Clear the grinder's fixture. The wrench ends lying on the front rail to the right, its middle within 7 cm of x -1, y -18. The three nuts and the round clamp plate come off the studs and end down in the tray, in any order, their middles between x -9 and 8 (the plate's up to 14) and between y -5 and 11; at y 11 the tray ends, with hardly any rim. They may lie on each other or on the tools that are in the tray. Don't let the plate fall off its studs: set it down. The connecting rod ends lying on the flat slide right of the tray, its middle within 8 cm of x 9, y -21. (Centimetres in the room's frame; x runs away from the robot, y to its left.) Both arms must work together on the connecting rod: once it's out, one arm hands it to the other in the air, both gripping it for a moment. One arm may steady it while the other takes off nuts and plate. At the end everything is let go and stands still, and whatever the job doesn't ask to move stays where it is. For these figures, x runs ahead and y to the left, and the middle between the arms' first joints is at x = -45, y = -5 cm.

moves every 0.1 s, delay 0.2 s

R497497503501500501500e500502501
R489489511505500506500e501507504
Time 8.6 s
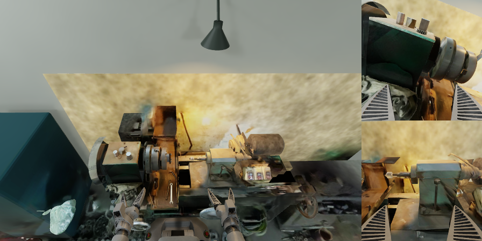C545 R564758366493537593600500508119e552719202 L437757360499535594594469513119e457717197

R477478521510500512500e502514508
R468466529514499517500e503522513
R463456534516499522500e505528518
R463448537518500527500e506533523
R464444536518500531500e507536528
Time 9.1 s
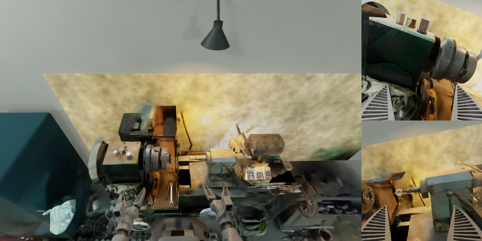C545 R553749374486522597598519510119e552725206 L437757360499535594594469513119e457717197

R467447534516500534500e508537532
R470454533513499536500e510537536
R472466532510499536500e511537540
R472481532505498535500e512534543
R469499532499496533500e512531545
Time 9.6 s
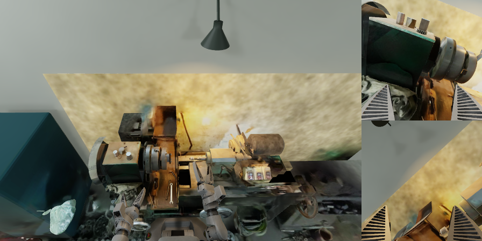C545 R534725391484489598570569519119e555741220 L437757360499535594594469513119e457717197

R465514532494495530500e513528547
R461528531491494526500e513524547
R459539528488494522500e513520546
R460547523486495517500e513516543
R464548518485495512500e512512540
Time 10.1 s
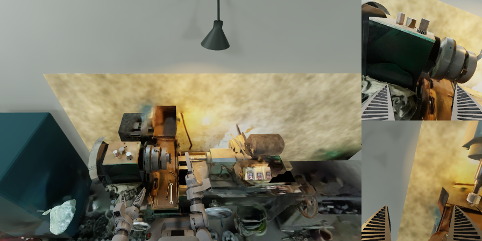C545 R515733405483492598521597512119e560755241 L437757360499535594594469513119e457717197

R470547514486496508500e511509535
R476541510488497505500e509506529
R484533507491498503500e507504521
R491519504495499501500e504502513
R496508501e502501505
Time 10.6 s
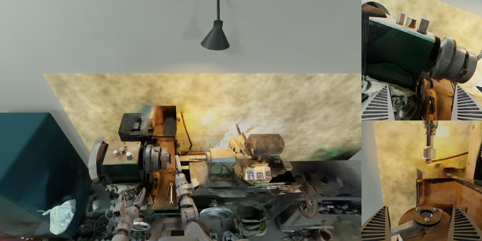C545 R498758410475513596503599487119e565760258 L437757360499535594594469513119e457717197

R499502500
R499502500
R499502500
R499501500
R499502499
R499501499
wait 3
R496501505500500501460
R494501509500500501460
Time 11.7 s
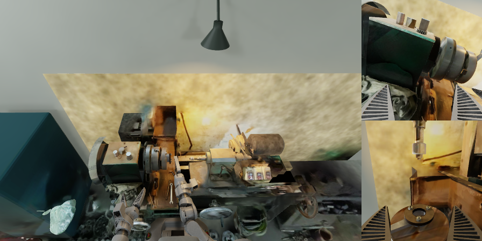C545 R496761411474516595503599484119e565760261 L437757360499535594594469513119e457717197

R495498509501500500460
R494496506501500500460
R492496503501499500460
R493496503501500500482
R494497503
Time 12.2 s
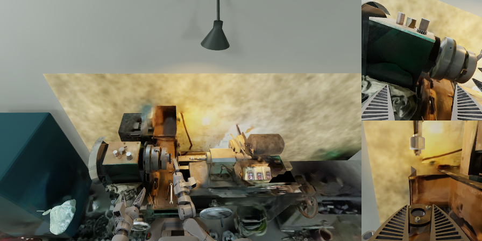C545 R494762414474516595503599484034e563761263 L437757360499535594594469513119e457717197

R495496503
R496496503
R497497502
R499497501
R500497501
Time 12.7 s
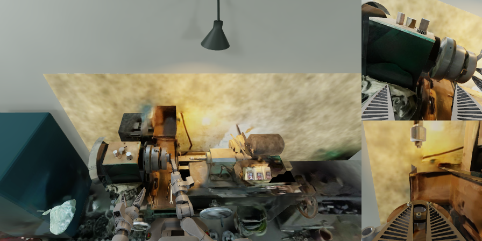C545 R491761414474516595502599484024e561761265 L437757360499535594594469513119e457717197

R500497501
R500497501
R500498500
hold
hold
hold
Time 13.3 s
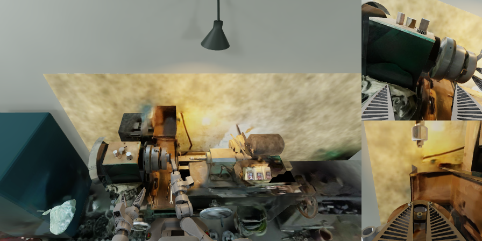C545 R491761415474516595502599484024e560761265 L437757360499535594594469513119e457717197

R500499500500500500495
R500499500500500500495
R500500500500500500494
R500500500500500500494
R500500500500500500494
R500500500500500500495
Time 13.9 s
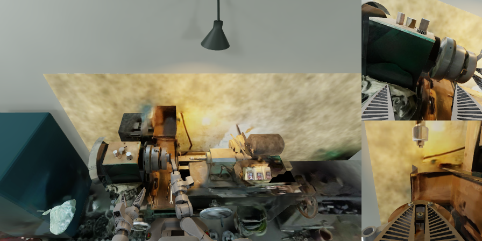C545 R491761415474516595503599484015e560761265 L437757360499535594594469513119e457717197

R500500500500500500495
R500500500500500500495
R500500500500500500495
R500500500500500500495
R500500500500500500507
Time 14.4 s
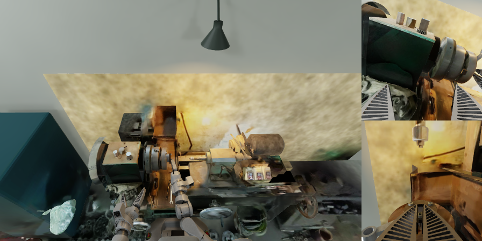C545 R491761415474516595503599484009e560761265 L437757360499535594594469513119e457717197

R502500500
R504500500
R506500500
R508500500
R510500501
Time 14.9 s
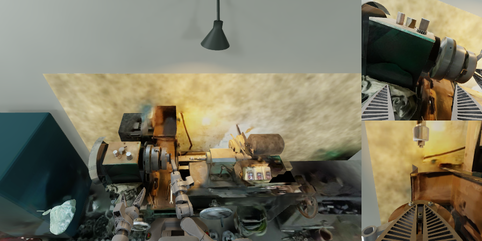C545 R491761415474516595503599485009e561761265 L437757360499535594594469513119e457717197

R511501501
R510501501
R510501501
R505509496499497496500
R501518491498494491500
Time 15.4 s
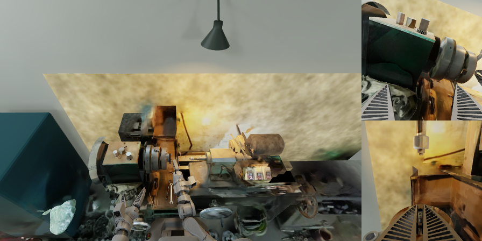C545 R494760415474516595503599485009e564761264 L437757360499535594594469513119e457717197

R500527488497493487500
R501529487497492485500
R499529485497491485500
R497528485497491484500
R493527487498491484500
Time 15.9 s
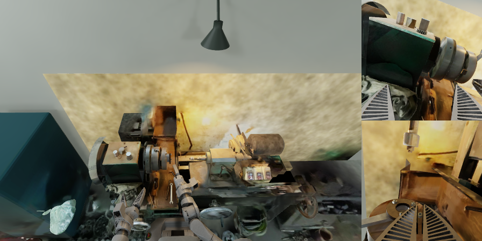C545 R495771409468524591523596483009e573760265 L437757360499535594594469513119e457717197

R490525489498491485500
R485525491497491485500
R480523494498491484500
R475520497498491485500
R472518499498492486500
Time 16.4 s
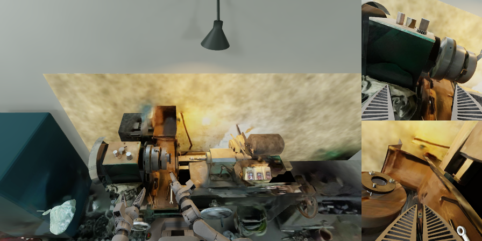C545 R489785402462538584551585485009e580759269 L437757360499535594594469513119e457717197

R481509501499495491500
R481508501499495492500
R478512500499494490500
R479510501499494491500
R485509502500496494500e484502506
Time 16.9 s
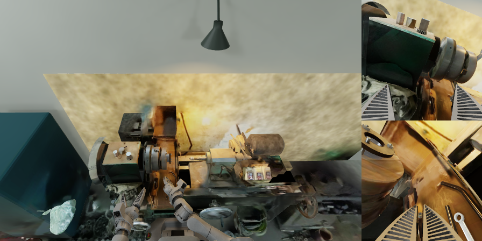C545 R478794400461549578569572490009e576760277 L437757360499535594594469513119e457717197

R489510502500497495500e485502500
R492511500499498497500
R495508500499499497500
R496506502
R495505501500499498500
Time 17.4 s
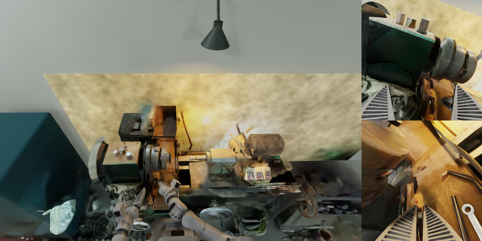C545 R471800399461553575576564494009e570760280 L437757360499535594594469513119e457717197

R496505501
R497504500500499498500e491501495
R496504500e490501494
R497504499
R500502500
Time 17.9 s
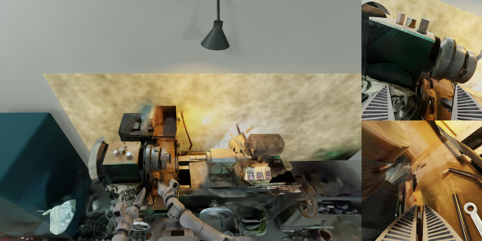C545 R469802399462555575579561495009e567761280 L437757360499535594594469513119e457717197

R501502501
R501502502500500500514
R501501502500500500511e493501492
R501499502500500500506e493501492
R499502498
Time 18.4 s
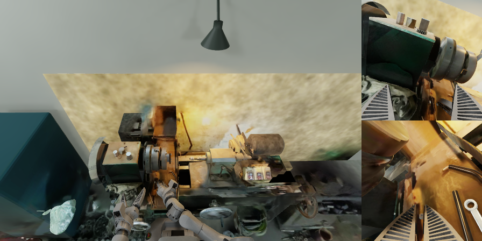C545 R469803399462555574579561495016e565761279 L437757360499535594594469513119e457717197

hold
R502499501
hold
hold
hold
hold
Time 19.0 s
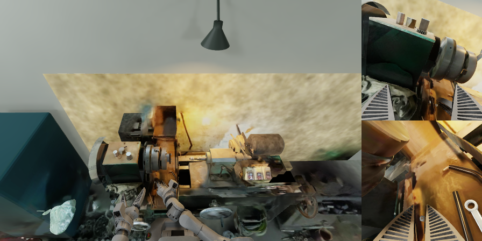C545 R469804399462555574579561495019e564761277 L437757360499535594594469513119e457717197

hold
R507487499501501503500
R515474497501503505500
R521476498501506510500
R524483501501508514500
R526488502501508515500
R526488502501508515500e503498471
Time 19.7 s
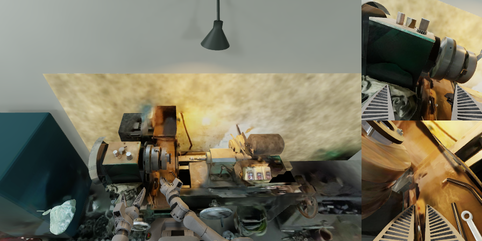C545 R475794400461549578572569492019e568761273 L437757360499535594594469513119e457717197

R525488502502509515500e499498472
R521489500501509516500
R521485506501509516505
R519480511501509516505
R513475516502509516500
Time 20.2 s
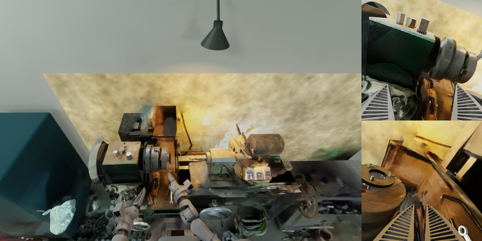C545 R488785404462535586549586486020e569760261 L437757360499535594594469513119e457717197

R510470520502509516500
R506466525502509516500
R503461530502509516500
R501458533502509516500
R501457533503509516500
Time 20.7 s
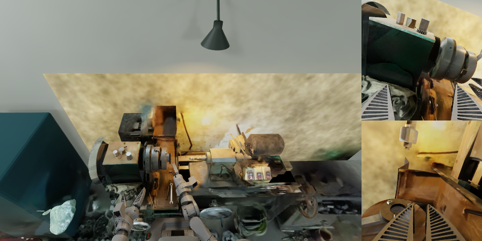C545 R494770414469523592521596483023e562760261 L437757360499535594594469513119e457717197

R496474521502505510500
R493490509500501504500
R492499503
R491500502
R490501501
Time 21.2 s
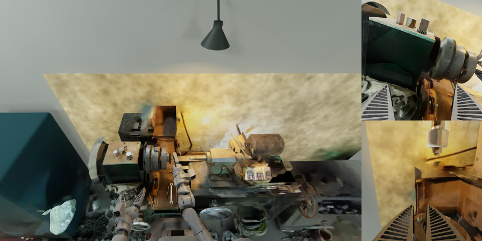C545 R494757425475516595503599485023e551760267 L437757360499535594594469513119e457717197

R490500501
R492500501
R495500500
R497500500
R497501499
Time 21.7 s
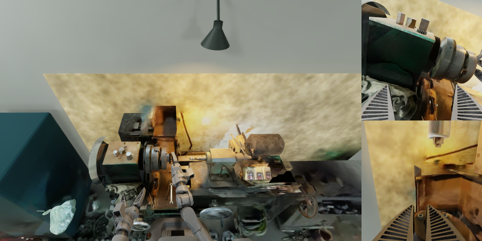C545 R491757426474516595503599484023e549760268 L437757360499535594594469513119e457717197

R497501499
R497501499
R497500500
R498500500
hold
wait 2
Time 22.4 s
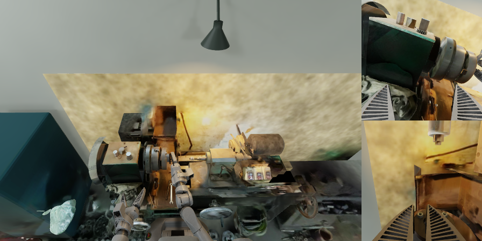C545 R490757426474516595503599484023e549760269 L437757360499535594594469513119e457717197

R500500500500500500495
R500500500500500500495
R500500500500500500494
R500500500500500500494
R500500500500500500494
R500500500500500500495
R500500500500500500495
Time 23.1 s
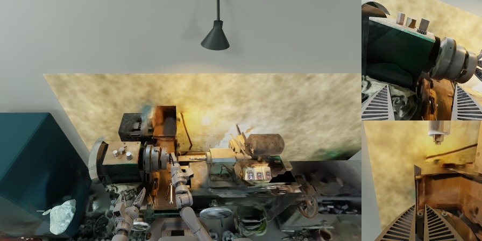C545 R490757426474516595503599484012e549760269 L437757360499535594594469513119e457717197

R500500500500500500495
R500500500500500500495
R500500500500500500495
R502500500500500500507
R504500500
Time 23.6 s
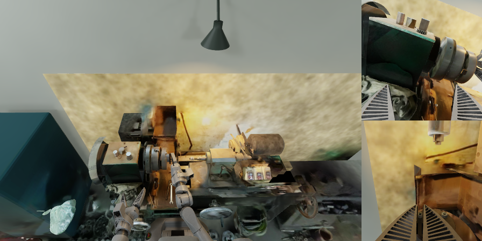C545 R490757426474516595503599484009e549760268 L437757360499535594594469513119e457717197

R506500500
R508501500
R509501500
R508501500
R508501500
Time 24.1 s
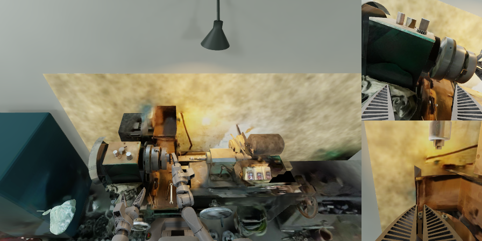C545 R492756426474516595503599484009e550760268 L437757360499535594594469513119e457717197

R508501500
R505513491499497495500
R501525481498494490500
R501520485498495492500
R500520485498495491500
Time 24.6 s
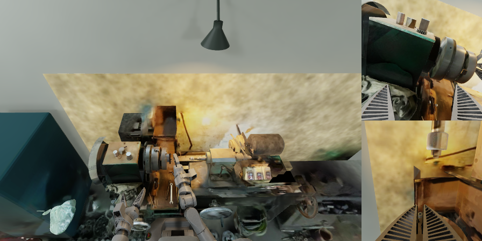C545 R494759424472518594508598484009e554760267 L437757360499535594594469513119e457717197

R499525480498493488500
R499526479498493489500
R497527478498493488500
R495530477498492487500
R496526480498493489500
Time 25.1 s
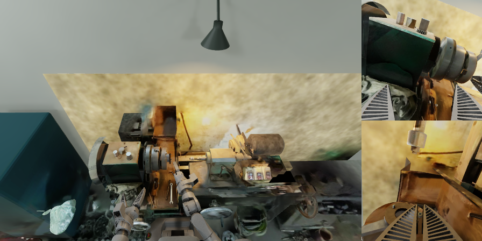C545 R494771415467526591527595483009e564761263 L437757360499535594594469513119e457717197

R492525482497493487500
R487527481497491485500
R490517488499493490500
R487516492499493489500
R479522491498491485500
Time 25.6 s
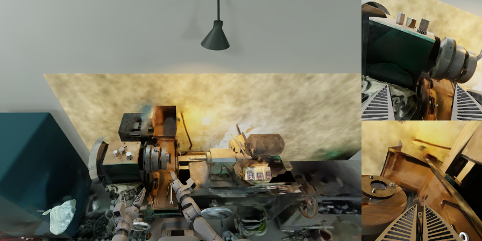C545 R491784405462537585549586485009e572760262 L437757360499535594594469513119e457717197

R485514496498494490500
R486511498499495490500
R481514496498493488500
R482512497498493490500
R488510500500496493500
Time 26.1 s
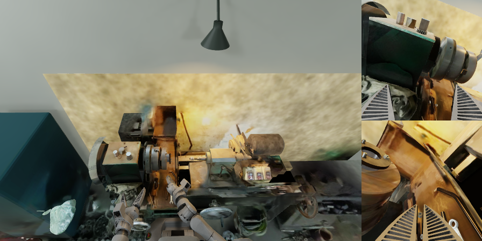C545 R483793400461547579567573489009e572760268 L437757360499535594594469513119e457717197

R491512499500497494500
R493512499499497495500
R494509500500498496500e491501500
R495507500500498497500e490501497
R496507498
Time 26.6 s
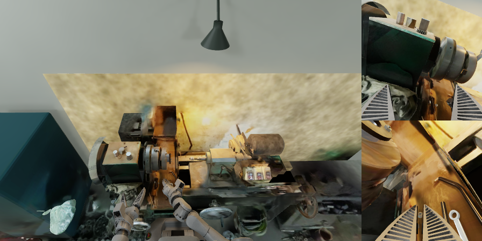C545 R477799399462553576576565493009e569761273 L437757360499535594594469513119e457717197

R497505499499499499500
R497505499499499498500
R497505500
R498504500500499499500
R499502500e493500494
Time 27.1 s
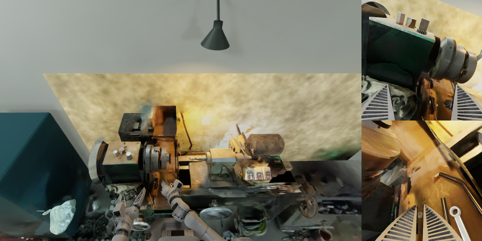C545 R475802399462555574578562494009e566761272 L437757360499535594594469513119e457717197

R499502500e492500493
R499503499500500500514
R500502500500500500510
R501500500500500500505
hold
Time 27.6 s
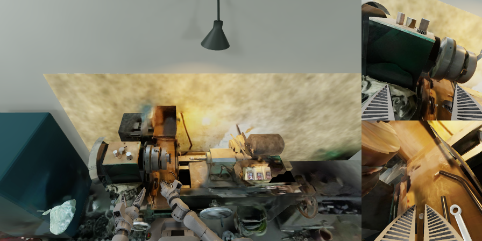C545 R475803399462555574579561495016e564761271 L437757360499535594594469513119e457717197

hold
hold
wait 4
R507487499500501502500
R513474497501503505500
R517476499501506510500
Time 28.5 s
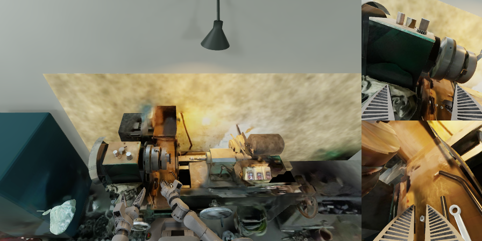C545 R476802399462555575579562495019e564761270 L437757360499535594594469513119e457717197

R519483502501508514500
R519485504502509516500
R518487504502509516500e496497475
R518487505502509515500e493497478
R516486504501509516500
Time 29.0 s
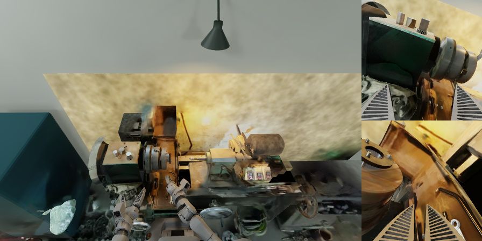C545 R484790401461544581563577489019e567760262 L437757360499535594594469513119e457717197

R515485508501509516505
R514484511502509516505
R511483516502509516500
R509483519502510516500
R506480524502510516500
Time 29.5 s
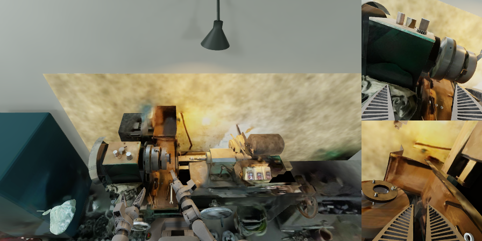C545 R492781407464530588538591485022e563759255 L437757360499535594594469513119e457717197

R504480528502510516500
R503477530502509516500
R502477530502509516500
R499484520502506510500
R495493509501502504500
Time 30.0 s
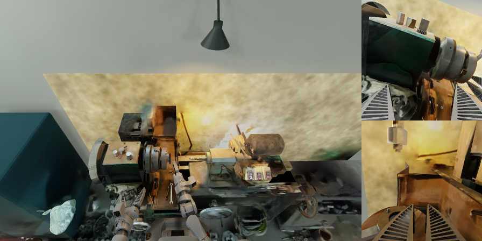C545 R494772419472519594510598483023e551759258 L437757360499535594594469513119e457717197

R493498503
R492499502
R492499502
R492498502
R494497502
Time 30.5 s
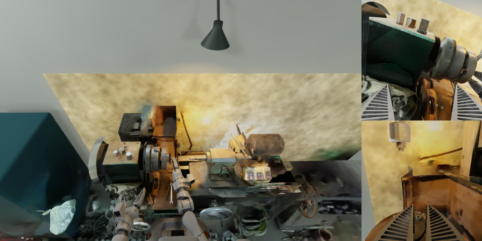C545 R492769423474516595503599484023e546758261 L437757360499535594594469513119e457717197

R496498501
R497499501
R497499500
R498498500
R498498500
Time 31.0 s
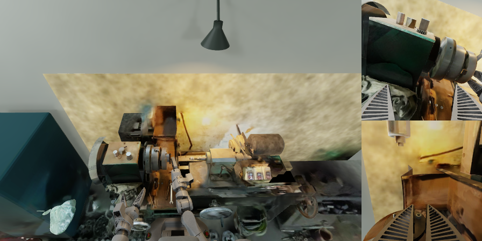C545 R491769424474516595503599484023e545758262 L437757360499535594594469513119e457717197

R499498500
hold
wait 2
R500500500500500500495
R500500500500500500495
R500500500500500500494
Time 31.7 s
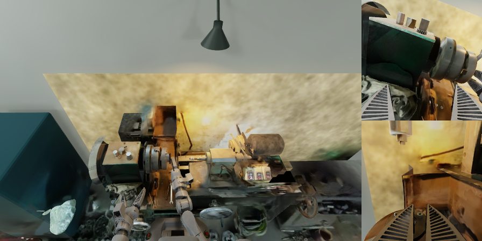C545 R490768424474516595503599484022e544758262 L437757360499535594594469513119e457717197

R500500500500500500494
R500500500499500500494
R500500500499500500495
R499500500500500500495
R499501500500500500495
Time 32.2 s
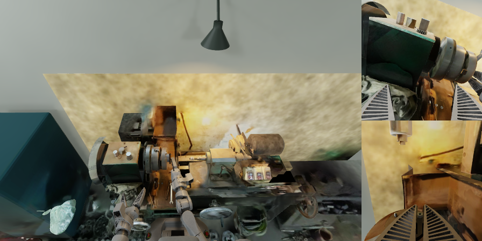C545 R490768424474516595503599484010e544758262 L437757360499535594594469513119e457717197

R500501500500500500495
R500500500500500500495
R502500500500500500507
R504501500
R506501500
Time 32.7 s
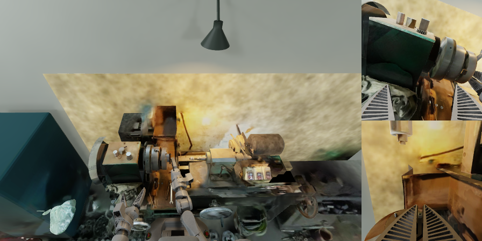C545 R490768424474516595503599484009e544758262 L437757360499535594594469513119e457717197

R508501500
R509501500
R509501500
R509501500
R509503500
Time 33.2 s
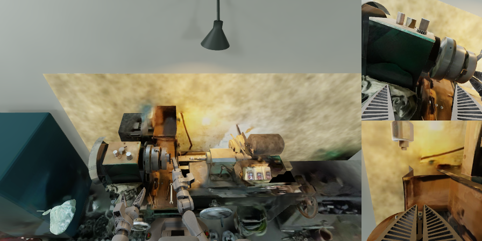C545 R493768424474516595503599484009e546759262 L437757360499535594594469513119e457717197

R505509493499497496500
R501514485498495491500
R500519478497493487500
R498520475497491485500
R497521474497490484500
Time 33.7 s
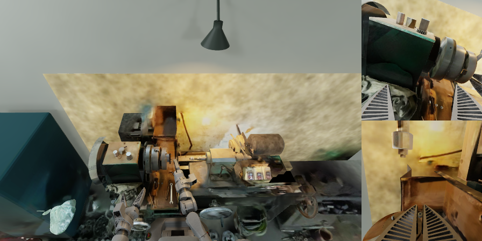C545 R495771420471519594512598484009e551759260 L437757360499535594594469513119e457717197

R496521474497491484500
R492521474497491485500
R489522475497491485500
R485522478497491484500
R481522479497491485500
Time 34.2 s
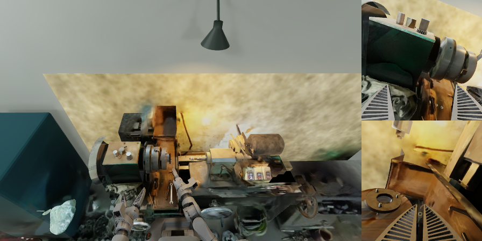C545 R493780408464532588540590484009e563760257 L437757360499535594594469513119e457717197

R477519483497491486500
R475518485497491486500
R483511491499494490500
R484511492499495491500
R481515490498494490500
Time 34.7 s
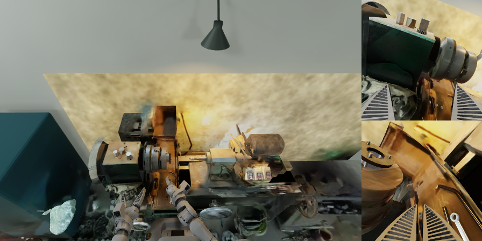C545 R482791398460545580563577488009e566760260 L437757360499535594594469513119e457717197

R481513491498494491500
R487512494499496493500
R491512496500497495500
R494512497500498496500e489500497
R494509497499499496500e487499495
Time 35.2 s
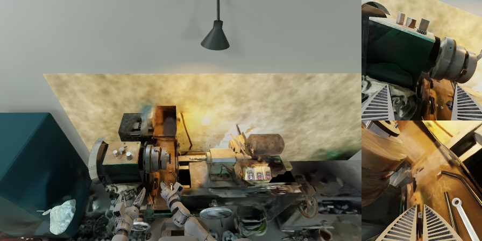C545 R475797393461552576574567493009e564761263 L437757360499535594594469513119e457717197

R495509496
R497508497499499498500
R497507497
R497505498500499498500e492499495
R497505498e490499494
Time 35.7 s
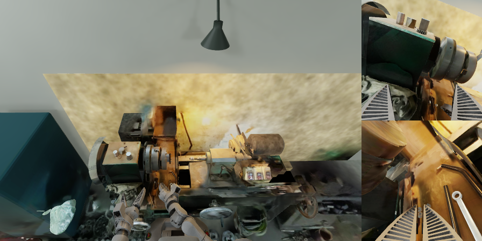C545 R472801392462554575578563494009e560761263 L437757360499535594594469513119e457717197

R498505498499499499500
R501505499
R502504501
R502503501500500500514e493499494
R502501501500500500511e491498493
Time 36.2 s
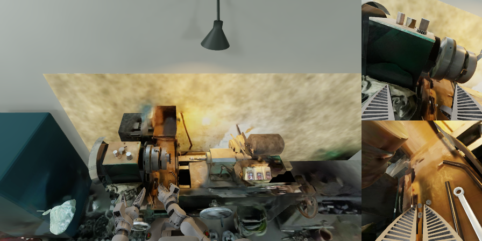C545 R471803391462555574579561495009e558760261 L437757360499535594594469513119e457717197

R500503498499500500506
hold
R502500501
R502501501
R502501501
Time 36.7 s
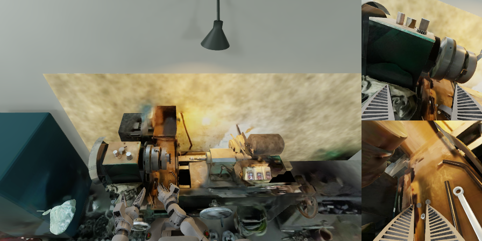C545 R471803391462555574579561495019e556760260 L437757360499535594594469513119e457717197

hold
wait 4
R508485498500501504504
R516471497499502507504
R522473500499503512514
R525480504498504516512
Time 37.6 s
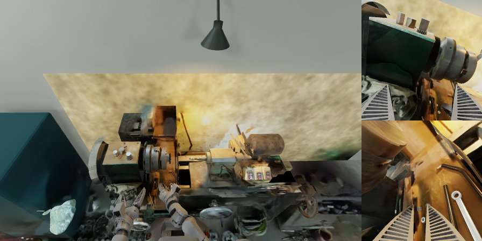C545 R474799391461554574577564494021e557760259 L437757360499535594594469513119e457717197

R526483506498505518517
R525483506498505518512e508497486
R524482507498505518518
R522481508498505519513
R518477512498505519518
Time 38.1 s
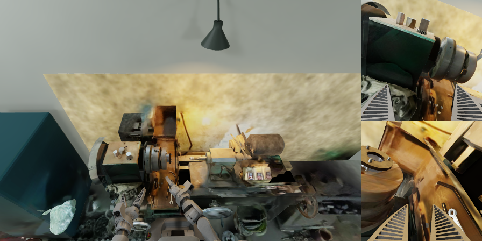C545 R486788396452544576554583486046e563759254 L437757360499535594594469513119e457717197

R515474516498505518513
R510467521498505519519
R507464524498505519514
R505462527499505519519
R504462528499505518513
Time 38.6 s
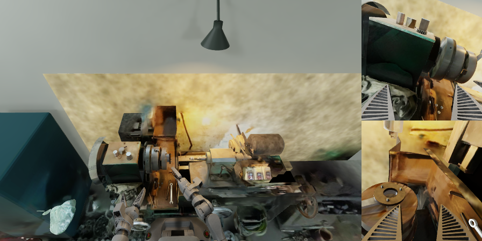C545 R494774404446530579523595479075e562759254 L437757360499535594594469513119e457717197

R497475524499503511507
R491489518500501504500
R488496513
R489498510
R492498509
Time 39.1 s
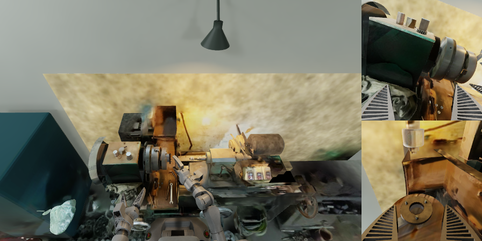C545 R492762414445521581502597476090e555760262 L437757360499535594594469513119e457717197

R493498507
R494498506
R495499505
R495500504
R494500504
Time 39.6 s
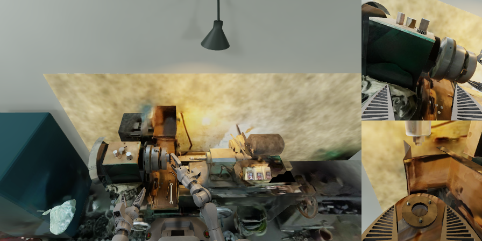C545 R489761418445521581502597477090e553760266 L437757360499535594594469513119e457717197

R495500504
R497500502
R498501501
R498501500
R498501500
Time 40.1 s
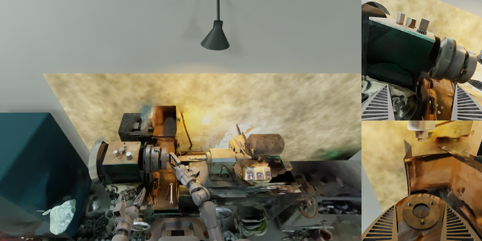C545 R488761419445521581502597477090e552760267 L437757360499535594594469513119e457717197

R498501500
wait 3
R500500500500500499495
R500500500500500500495
R500499500500500500492
R500499500500500500492
R500499500500500500492
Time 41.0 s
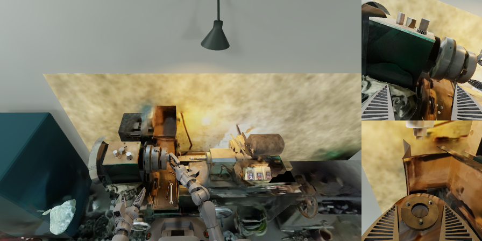C545 R487762419446521581503597476084e552760268 L437757360499535594594469513119e457717197

R500499500500500500492
R500499500500500500492
R500500500500500500492
R500500500500500500495
R500500500500500500495
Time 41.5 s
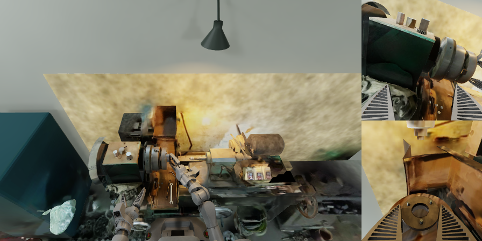C545 R488762419446521581503597476071e552760268 L437757360499535594594469513119e457717197

R502500500500500500506
R504500500
R507500500 Le480497497
R509500500 Le473496496
R511500499 L502501500
R512500499
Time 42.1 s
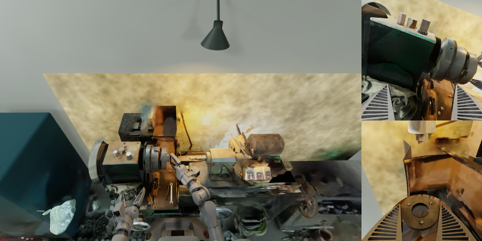C545 R489761420446521581503597476071e553760268 L437757360498535594594469513119e454717197

R512501500 Le475495498
R512501499 Le469494498
R511503497
R510505496
R506509494502497495500
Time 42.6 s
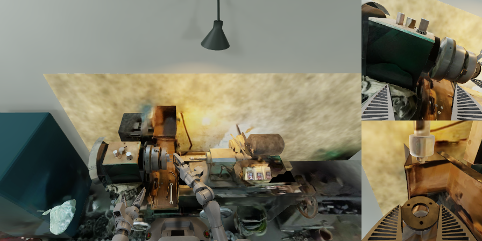C545 R495762420446522581503597476071e556761268 L437757360499535594594469513119e446716196

R502513492505495490500 Le478495499
R502519491507493486500 Le478494500
R502523490507491484500
R502524490507491483500 L508494505502503502495
R503522491508492483500 L516488511504506504495
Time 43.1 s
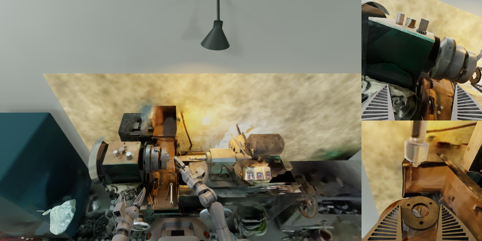C545 R496767416443523579518597484071e563761267 L437757360499535594594469513119e441715196

R501522490508491483500 L522483515506508506492
R499523489507490483500 L523483515506508506492
R500522490507491483500 L523483515506509506492e472512514
R500521490508491484500 L523482515506509506492e471513516
R498520491508491484500 L522482516506508506492
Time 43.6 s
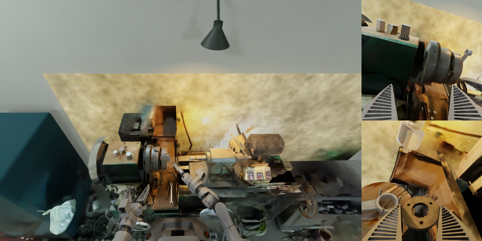C545 R497779412439530573547588502071e575760268 L446752366507529596597476500105e435719199

R497519493507491483500 L522483516506508506492
R492515496507491483500 L522485515506508506492
R489512500508491484500 L523485515505508505492
R486509502508491484500 L524486516505506505492
R485508504508491484500 L524486518505505505492
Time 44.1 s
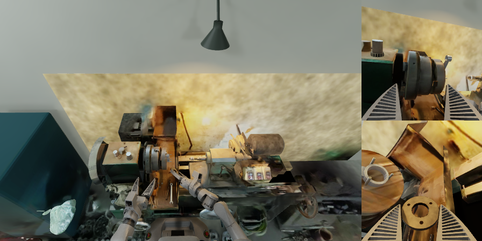C545 R495788408438538569568570523071e583758272 L456744373518521596598487485087e425727208

R485507505508491484500 L522488520505503505492e481523535
R486507506508492483500 L522489521505501505492e484524538
R486508506508492483500 L522490522504499505492
R486507506508492484500 L520491523504497504492
R487507507508492484500 L519492525504495503492
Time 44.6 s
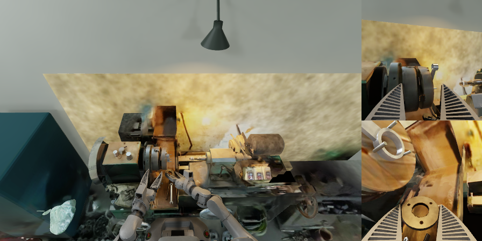C545 R486793409439546565579544543071e584757282 L469738383522515596598495479069e420739223

R486507506508492483500e500495527 L519495527504493503492
R486507507508492483500 L517496528503491502492
R488505509509492483500 L516497529503489501492
R490511509507493486500 L514497528503488501492
R491517507505495490500 L511498524502489501492
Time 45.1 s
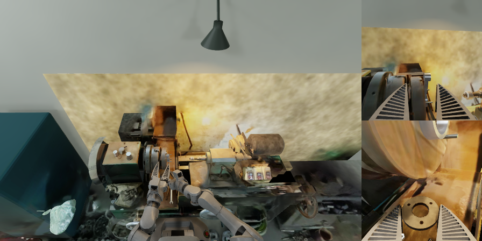C545 R478798409443553563579514560071e583755293 L480736395511511599599500489051e427753244

R494517505504496492500 L508499519501492500494
R496508503502498496500 L502501516501496500495
R500501503 L498502514
L496502512
L497502510
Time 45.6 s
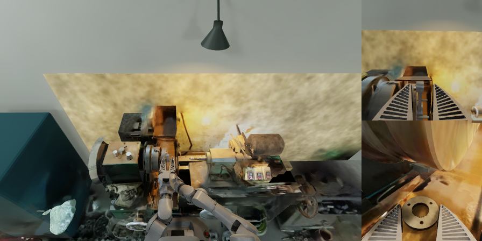C545 R474804411446557563575499566071e580754299 L485735405498509600600500502038e440760259

L498502507
R501501501 L498502506
L498503506
L498504505
R500501500 L498504505
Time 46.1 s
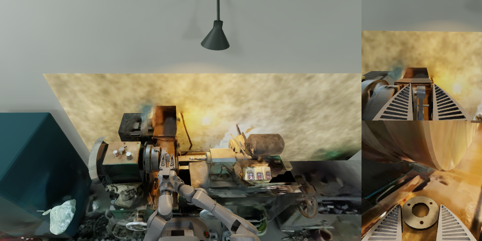C545 R474804411447557563576498566071e580754299 L485735410498508600600500502037e441760262

L497504504
R500501500500500500514 L497504501
R500501499500500500512 L498504500
R500501499500500500507 L498504500
L498503499
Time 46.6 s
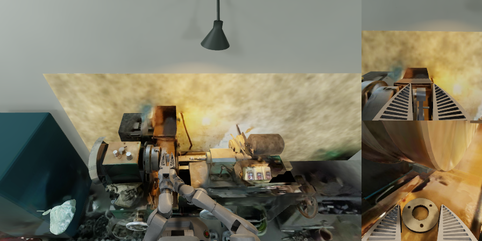C545 R474804412447556563576498565078e580754299 L485735411498508600600500502037e441761264

L498503499
L497502500
hold
hold
hold
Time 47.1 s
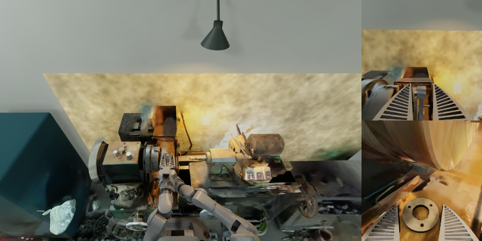C545 R474804412447556563576498566082e581754299 L485736411498508600600500502037e441761264

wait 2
R505490491 L500499499500499500487
R510479482500499500500 L500498498500499500487
R510483485 L501498498
R517488486501498501495 L499499499500500501478
R525487484502496502495 L499499499500500501477
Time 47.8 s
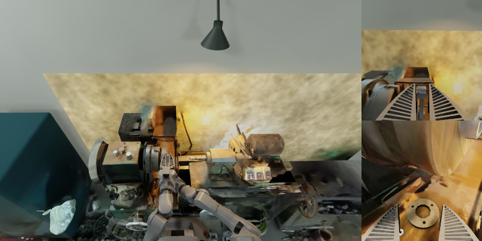C545 R476799407446556563575498566082e585754296 L485736411497508600600500503023e441761264

R522491487501496502500 L499499499500500500484
R523493487501496502494 L499499499500500500484
R528489485501495502494 L499499499500500500484
R522493488501496501500
R523493488501496501495 L502500500
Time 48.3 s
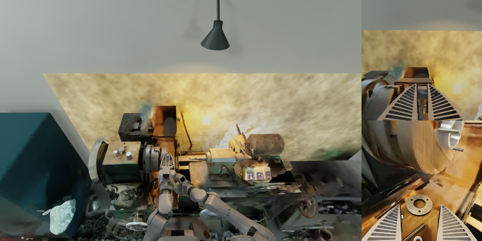C545 R486793401440552560570498571072e598749291 L485736411497508600600500503017e441761264

R527488486502495503495 L505500500
R522493490501497502500 L505500500
R522495488500496502495 L510500500
R525486486502494503494 L514500501
R529484485502493503493 L518500501
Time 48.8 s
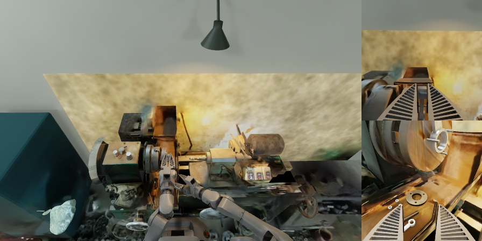C545 R498789396434548557564498577064e613738284 L486736411497508600600500503017e442761264

R527485484502492503500 L518500501
R526483487502492504494 L518500500
R524483488502492504500 L519499499
R521481491502493504494 L512500494498502495490
R518479492502493504500e505489492 L505501489496504490490
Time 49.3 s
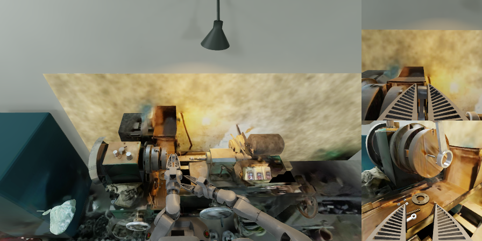C545 R509779389423541549553499585052e625723279 L494736410497509600600501503017e446761266

R516478494503492505500e501498492 L504505484493507487490
R513486489501492505500 L505507481492508485490
R513480494502492505495 L505507479492508485490
R513475497503493505495e496509497 L505508479492508485490
R512476499503494505495e493516496 L505509482492508484490
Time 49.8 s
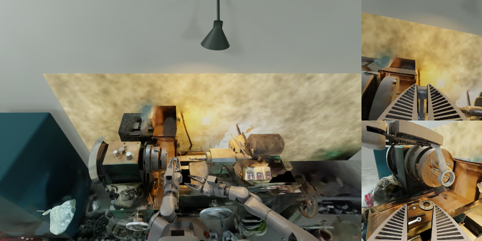C545 R517769384413532537539498592046e628717277 L497737404509517598598481494017e448760259

R507492497500497503500e495511497 L504506489495504490490e502497486
R507490499500496503500 L504506490495504491490
R505491500501497502500 L504510490493507487490
R502493504e496509498 L503507493495505491490e501498492
R500496502e494512496 L505507494495505490490
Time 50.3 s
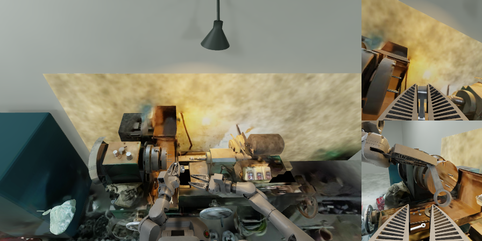C545 R521761382408526529529498596040e626721276 L498741398524523594591460487017e449759249

L504511494494507486490
Re497506498 L504507496496504491490e498499496
L505508495495505491490
L504511495494507487490
L505513494492508484490
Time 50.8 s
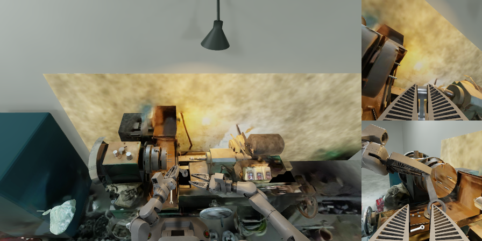C545 R521760383408525529530498595040e624724275 L498746396536526590581443484017e451758246

Re493512496 L507513494492508484490e496502506
Re492514496 L507511495493508484490e487503508
L503509498496505492490
L504507497496505492490
L505505496496505490490e483501505
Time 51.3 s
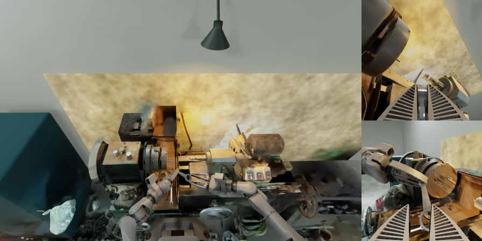C545 R521760383408525529530498595040e623727274 L499753393552525582562423484017e449758247

L505506497496505490490e477501505
L500505500497503495490
Re495508498 L499504500498502496490
Re495508498 L503502498498503494490e478498502
L503503497497503493490e473498502
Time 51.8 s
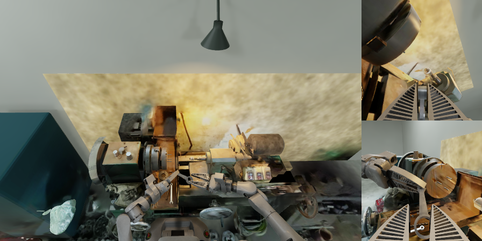C545 R521759383408525529530497595040e622728274 L499757392560523576551415485017e443758249

L499507499497503495490
L500506499497503494490
L501502499498502495490
L502499499e490498501
L502497499e490498500
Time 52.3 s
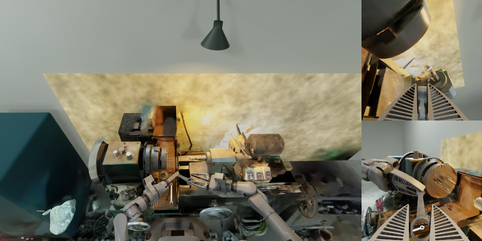C545 R521759383408525529530498595040e621729274 L500760391566520573542410487017e436758250

hold
hold
hold
hold
hold
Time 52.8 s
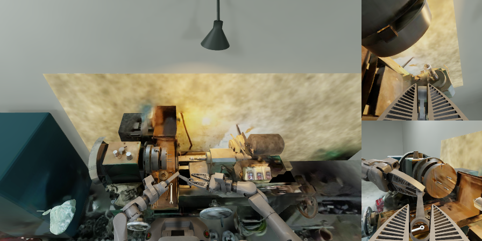C545 R521759383408525529530498595040e621729274 L500760391567519572541410486017e434758250

hold
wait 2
R491504503500499499500
R484507506
R483504509501499499500
R489500508
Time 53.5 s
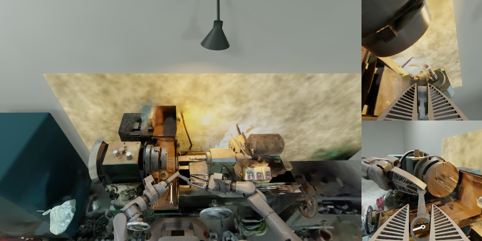C545 R519761383408526528529498596040e621730275 L500759391567519572540409487017e434758250

R491501507501500500493
R491504505500500500493
R493504505
R495503505
R495503504
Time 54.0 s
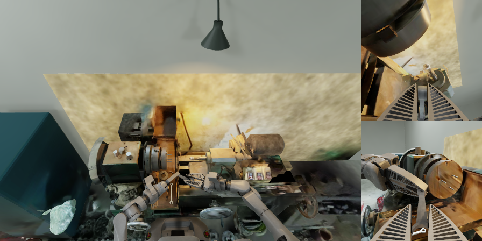C545 R513763385407527527527497596032e618734278 L500759391567519572540409487017e434758250

R495503504
R495504503
R496504503
R497503503
R499502503
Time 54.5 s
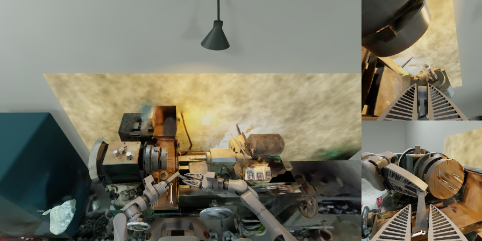C545 R511765386407526527527497596032e616736279 L500759391567519572540409487017e434758250

R500501502
R500501501500500500468
R500501501500500500468
R500501501500500500481
R500501501500500500481
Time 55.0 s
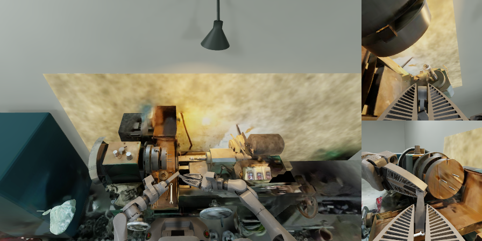C545 R510765386408526527527497596019e616736280 L500759391567519572540409487017e434758250

R500501500500500500481
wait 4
L500500500501500500522
L500500500501500500522
L500500500500500500520
L498503501
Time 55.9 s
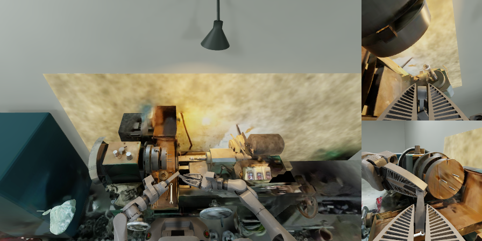C545 R510765386407526527527497596019e616736280 L500759391567518572540409486027e434757249

hold
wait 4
R509504497 L491498491
R518509494 L482496482
R519510499498505499490 L487501480500500506500
R514510505496510497490 L492509484499500512500e482491488
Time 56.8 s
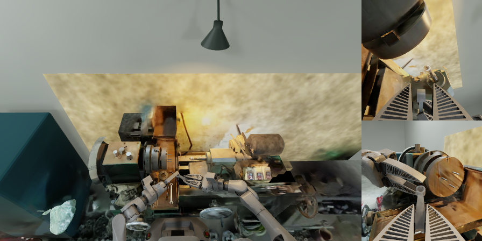C545 R512767386408527527527497596019e616736279 L497758389566518573540409486038e433757248

R512513506495514496490 L492513486499499516500e480491491
R512516506494515495490 L490514487500498517500
R512519504493515495490 L491517489500498518500
R512518505493515495490 L493518491499498518500
R512518505493515495490 L497520493499498518496
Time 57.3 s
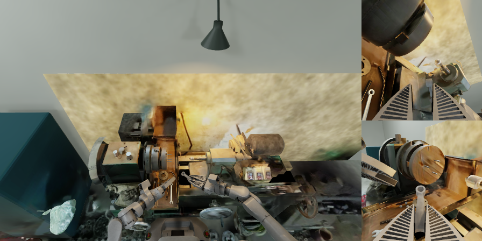C545 R520773390418535544548500588019e620731271 L491764382558534574561421489038e427753242

R512517506494515495490 L499522494499499518500e493499505
R512517509494515495490 L499523495500499518495e493500508
R511516512494516495490 L497522498500498519500
R510517516494516495490 L499521498500497518500
R508516519495515496490 L499520499500498518500
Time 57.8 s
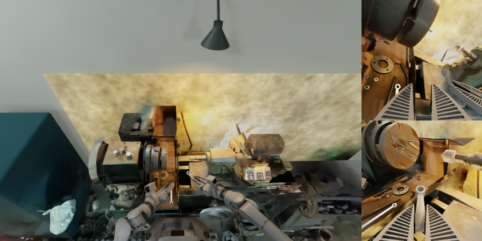C545 R528783395437549561571503571019e620731267 L490775380541553575583445494032e425753244

R508514524496515496490 L498520499500498518495
R508514526496516496490 L497521499500498518495
R507513527496515496490 L497522499500498518500
R506511525496514496490 L497520500500498516500e525508507
R504505520498510498490 L498514500500499511500e527506499
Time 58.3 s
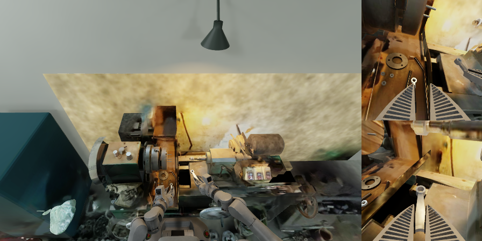C545 R534795403462561570588501547019e611741272 L489786378518564575597474498026e429756250

R500505514499505500490 L504511497499500506495
R501510508499504500490 L503511497499499506495
R502511507499503499490 L500509498499499506500e517502499
R502508507500503499490 L500505500500499505500e519502496
R503505507 L504506497499500503500
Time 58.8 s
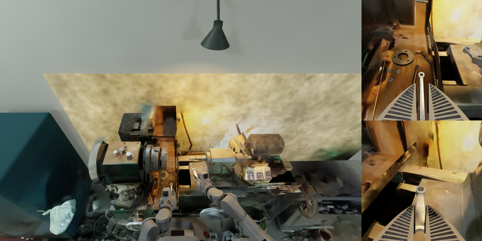C545 R535802409473565571594500535019e601749278 L488793378504566575600492501020e436758253

R501504505500502499490 L502507497499500502500
R501502505 L500505498499500503500
R501502505 L500504499499500503500e515500495
R502503505501501500490 L500503500500500503500e517500493
R501501504 L505504496
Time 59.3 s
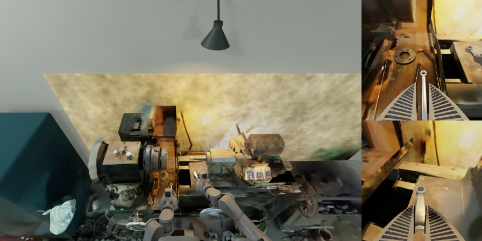C545 R536805411477566571595499532019e599751279 L488795378500566575600499502020e441759252

R500500503 L503504496
R500501502 L501502498
R499501501500500500515 Le509499496
R499500501500500500515 Le510499495
R500499502500500500514 L503502497
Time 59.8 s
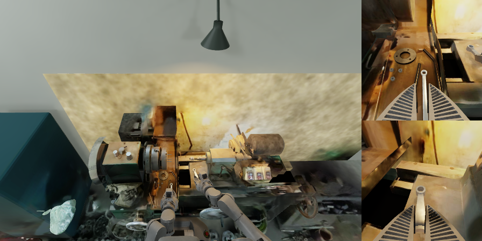C545 R536807412477566572595499531020e598751279 L488795378498566575600501502020e445759250

hold
hold
hold
hold
hold
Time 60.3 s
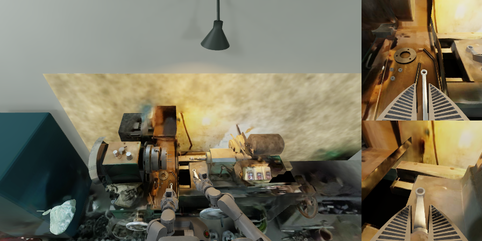C545 R536806412477566572595499531033e598751280 L488796378499566575600500502020e447759249

hold
hold
R501488495 L503509503
R502476490 L506518506500499500500
R507469486501500500506 L504517506
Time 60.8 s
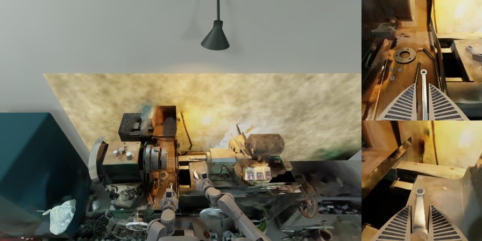C545 R536806412477566572595499531033e598751279 L489797378499567575600500502020e447759249

R509470484502499500506 L501512504
R508478486 L499507503e503499497
R510480485501499500509 L498503502e505499497
R512477485502499500508
R509481485501498500505 L499500501
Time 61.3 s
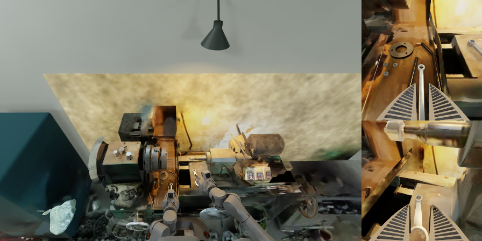C545 R540791407476564573595499532040e603748276 L490803379498567575600501502020e447759249

R503490489 L498500502
R503492491500499500509 L498500502
R504490492501499501508
R504490492
R502492493
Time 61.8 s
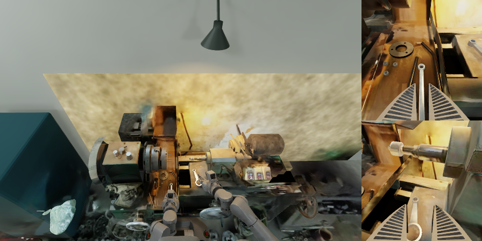C545 R544783403475562574594498533051e609744272 L490803379498567575600500502020e448758248

R501493494
R503495496501500500500e507493495
R503496496e506493494
R502495497
R501495497
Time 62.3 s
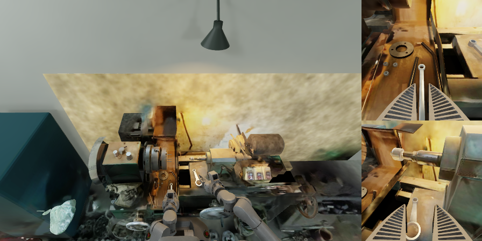C545 R546779400474561575594498534053e611741269 L490803379498567575600500502020e448758248

R501495497
R501497497
R501499498
hold
hold
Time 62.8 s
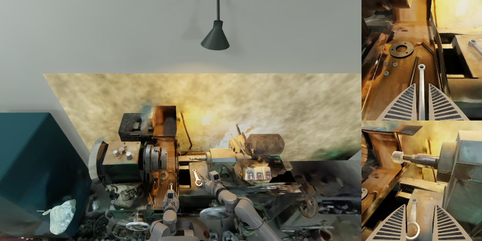C545 R547777399474561575594498534053e612740268 L490803379498567575600500502020e448758248

hold
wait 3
L500500500500500500480
L500500500500500500480
L500500500500500500494
hold
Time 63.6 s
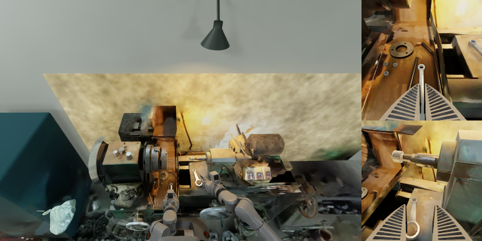C545 R547777399474561575594498534053e612740268 L490803379498566575600500503006e448758248

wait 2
L500493500
L499487500
Re501499498 L500489500e503501504
L500475500
Re501499498 L502478499e507502507
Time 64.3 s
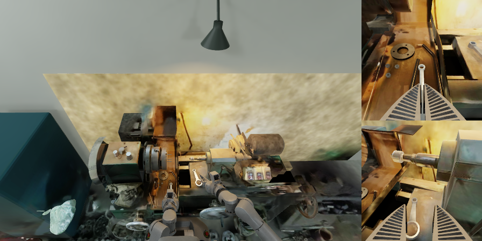C545 R547777399474561575594498534053e612740268 L489801379498566575600501503004e448759249

Re500499498 L503488501e500502507
Re500500498 L504498500e495502507
L501479500
L500479501
L504488501
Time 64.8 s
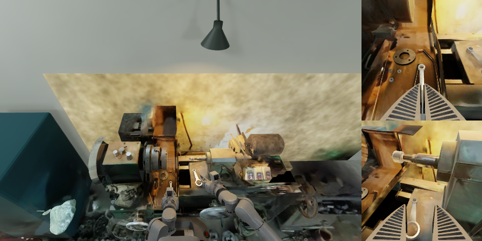C545 R547777399474561575594498534053e613740268 L489794379497567574600501503004e449759251

L504498499
L503498499
L503498499
L503499499
L502499500
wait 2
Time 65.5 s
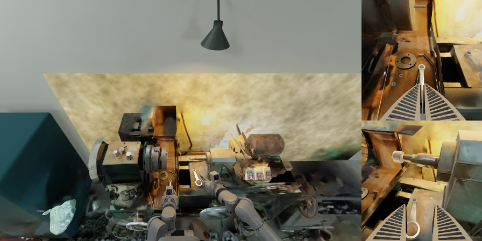C545 R547777399474561575594498534053e613740268 L489791379498566575600500503004e450759253

L508500501500506500496
L515500501500512500496
L517499502500516501496
L519499503500518501496
L520498504500519501496
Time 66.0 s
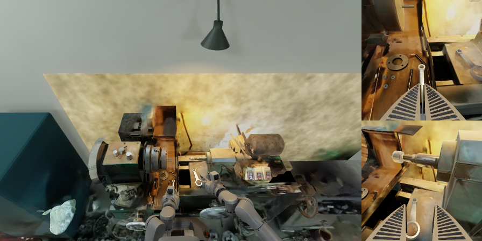C545 R547777399474561575594498534053e613740268 L494790379507567574600499491004e446760256

L520498504501519501496
L517499506501519502496
L516501505501519502496
L512501508502518503496
L516500507501518501496
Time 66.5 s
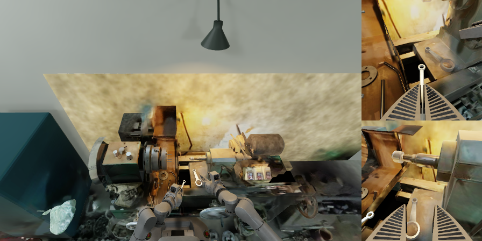C545 R547777399474561575594498534053e613740268 L507790380533567567591498458004e428758271

L518499507501518501496
L518498508501518501496e461465550
L517498508501518501496e462458552
L511497515502517501496
L513497513502518501496
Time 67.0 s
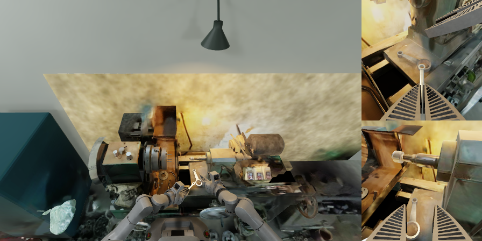C545 R547777399474561575594498534053e613740268 L519790380553567551571498429004e410746291

L513498514503517501496
L512503514503517500496
L511507513502518500496
L509511513502517500496
L509511514503516500496
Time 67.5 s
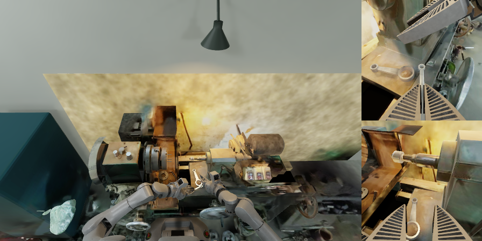C545 R547777399474561575594498534053e613740268 L529793380568567530542498409004e402730310

L505507511502510500496
L504505510502506500496
L504509505501505500496
L503509504501504499496
L503507504501504499496
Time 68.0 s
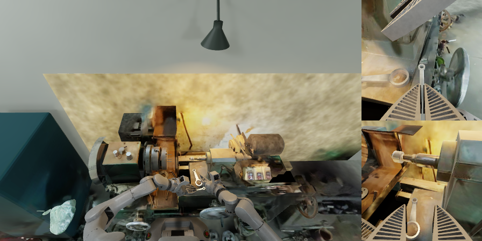C545 R547777399474561575594498534053e613740268 L533799382572567516522499403004e404723320

L502506503501503500496
L502504504501502500496
L502504503501503500496
L502505503
L501503503501502500496
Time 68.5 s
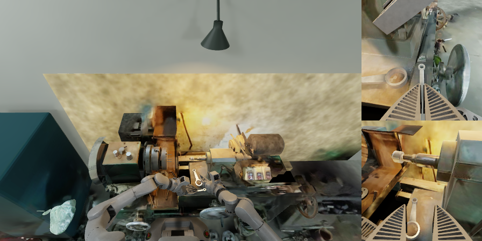C545 R547777399474561575594498534053e613740268 L534803382573567512517499401004e406723322

L500503502
L500502503
L500501502501500500520
L500501502501500500520
L499501502501500500516
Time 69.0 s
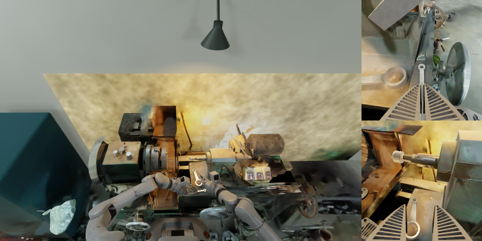C545 R547777399474561575594498534053e613740268 L535805383574567511515499401006e407723323

hold
hold
hold
L495487501500500500511
L491472501500500500511
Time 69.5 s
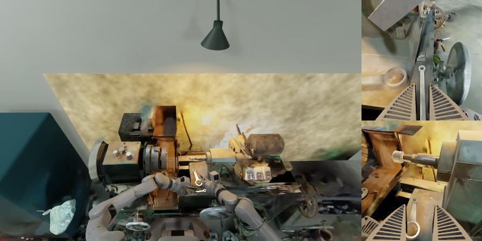C545 R547777399474561575594498534053e613740268 L535805383574567511515500401024e407723323

L487460500499500500520
L485456499499500500515
L490473500500500501508
L495492499
L499499498
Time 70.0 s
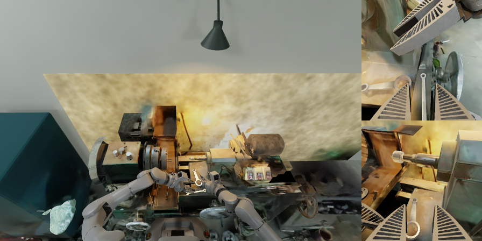C545 R547777399474561575594498534053e613740268 L530790384574566511515500401047e402718322

L499500498
L500500498
L500499498
hold
hold
hold
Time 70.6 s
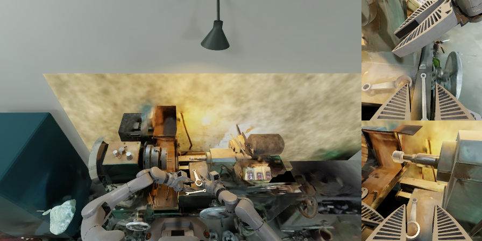C545 R547777399474561575594498534053e613740268 L530788383574567511515500401048e401717322

hold
hold
hold
hold
hold
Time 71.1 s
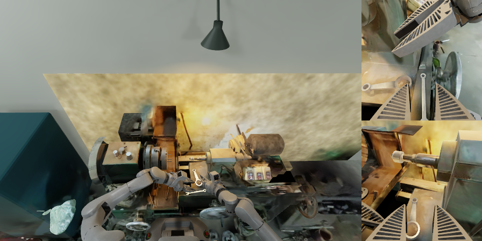C545 R547777399474561575594498534053e613740268 L530788383573567511515500401048e401717322

hold
hold
hold
hold
hold
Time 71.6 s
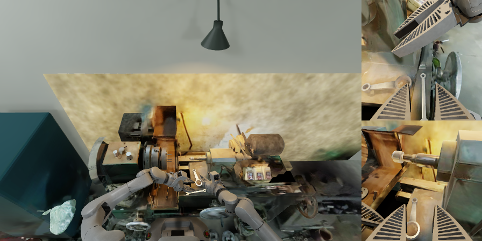C545 R547777399474561575594498534053e613740268 L530788383573567511515500401048e401717322

hold
hold
hold
hold
hold
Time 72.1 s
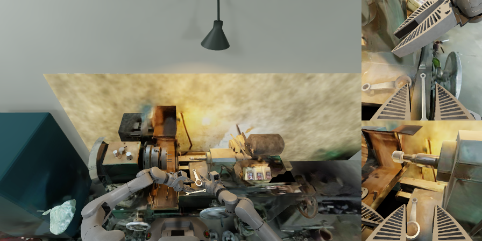C545 R547777399474561575594498534053e613740268 L530788383573567511515500401048e401717322

done
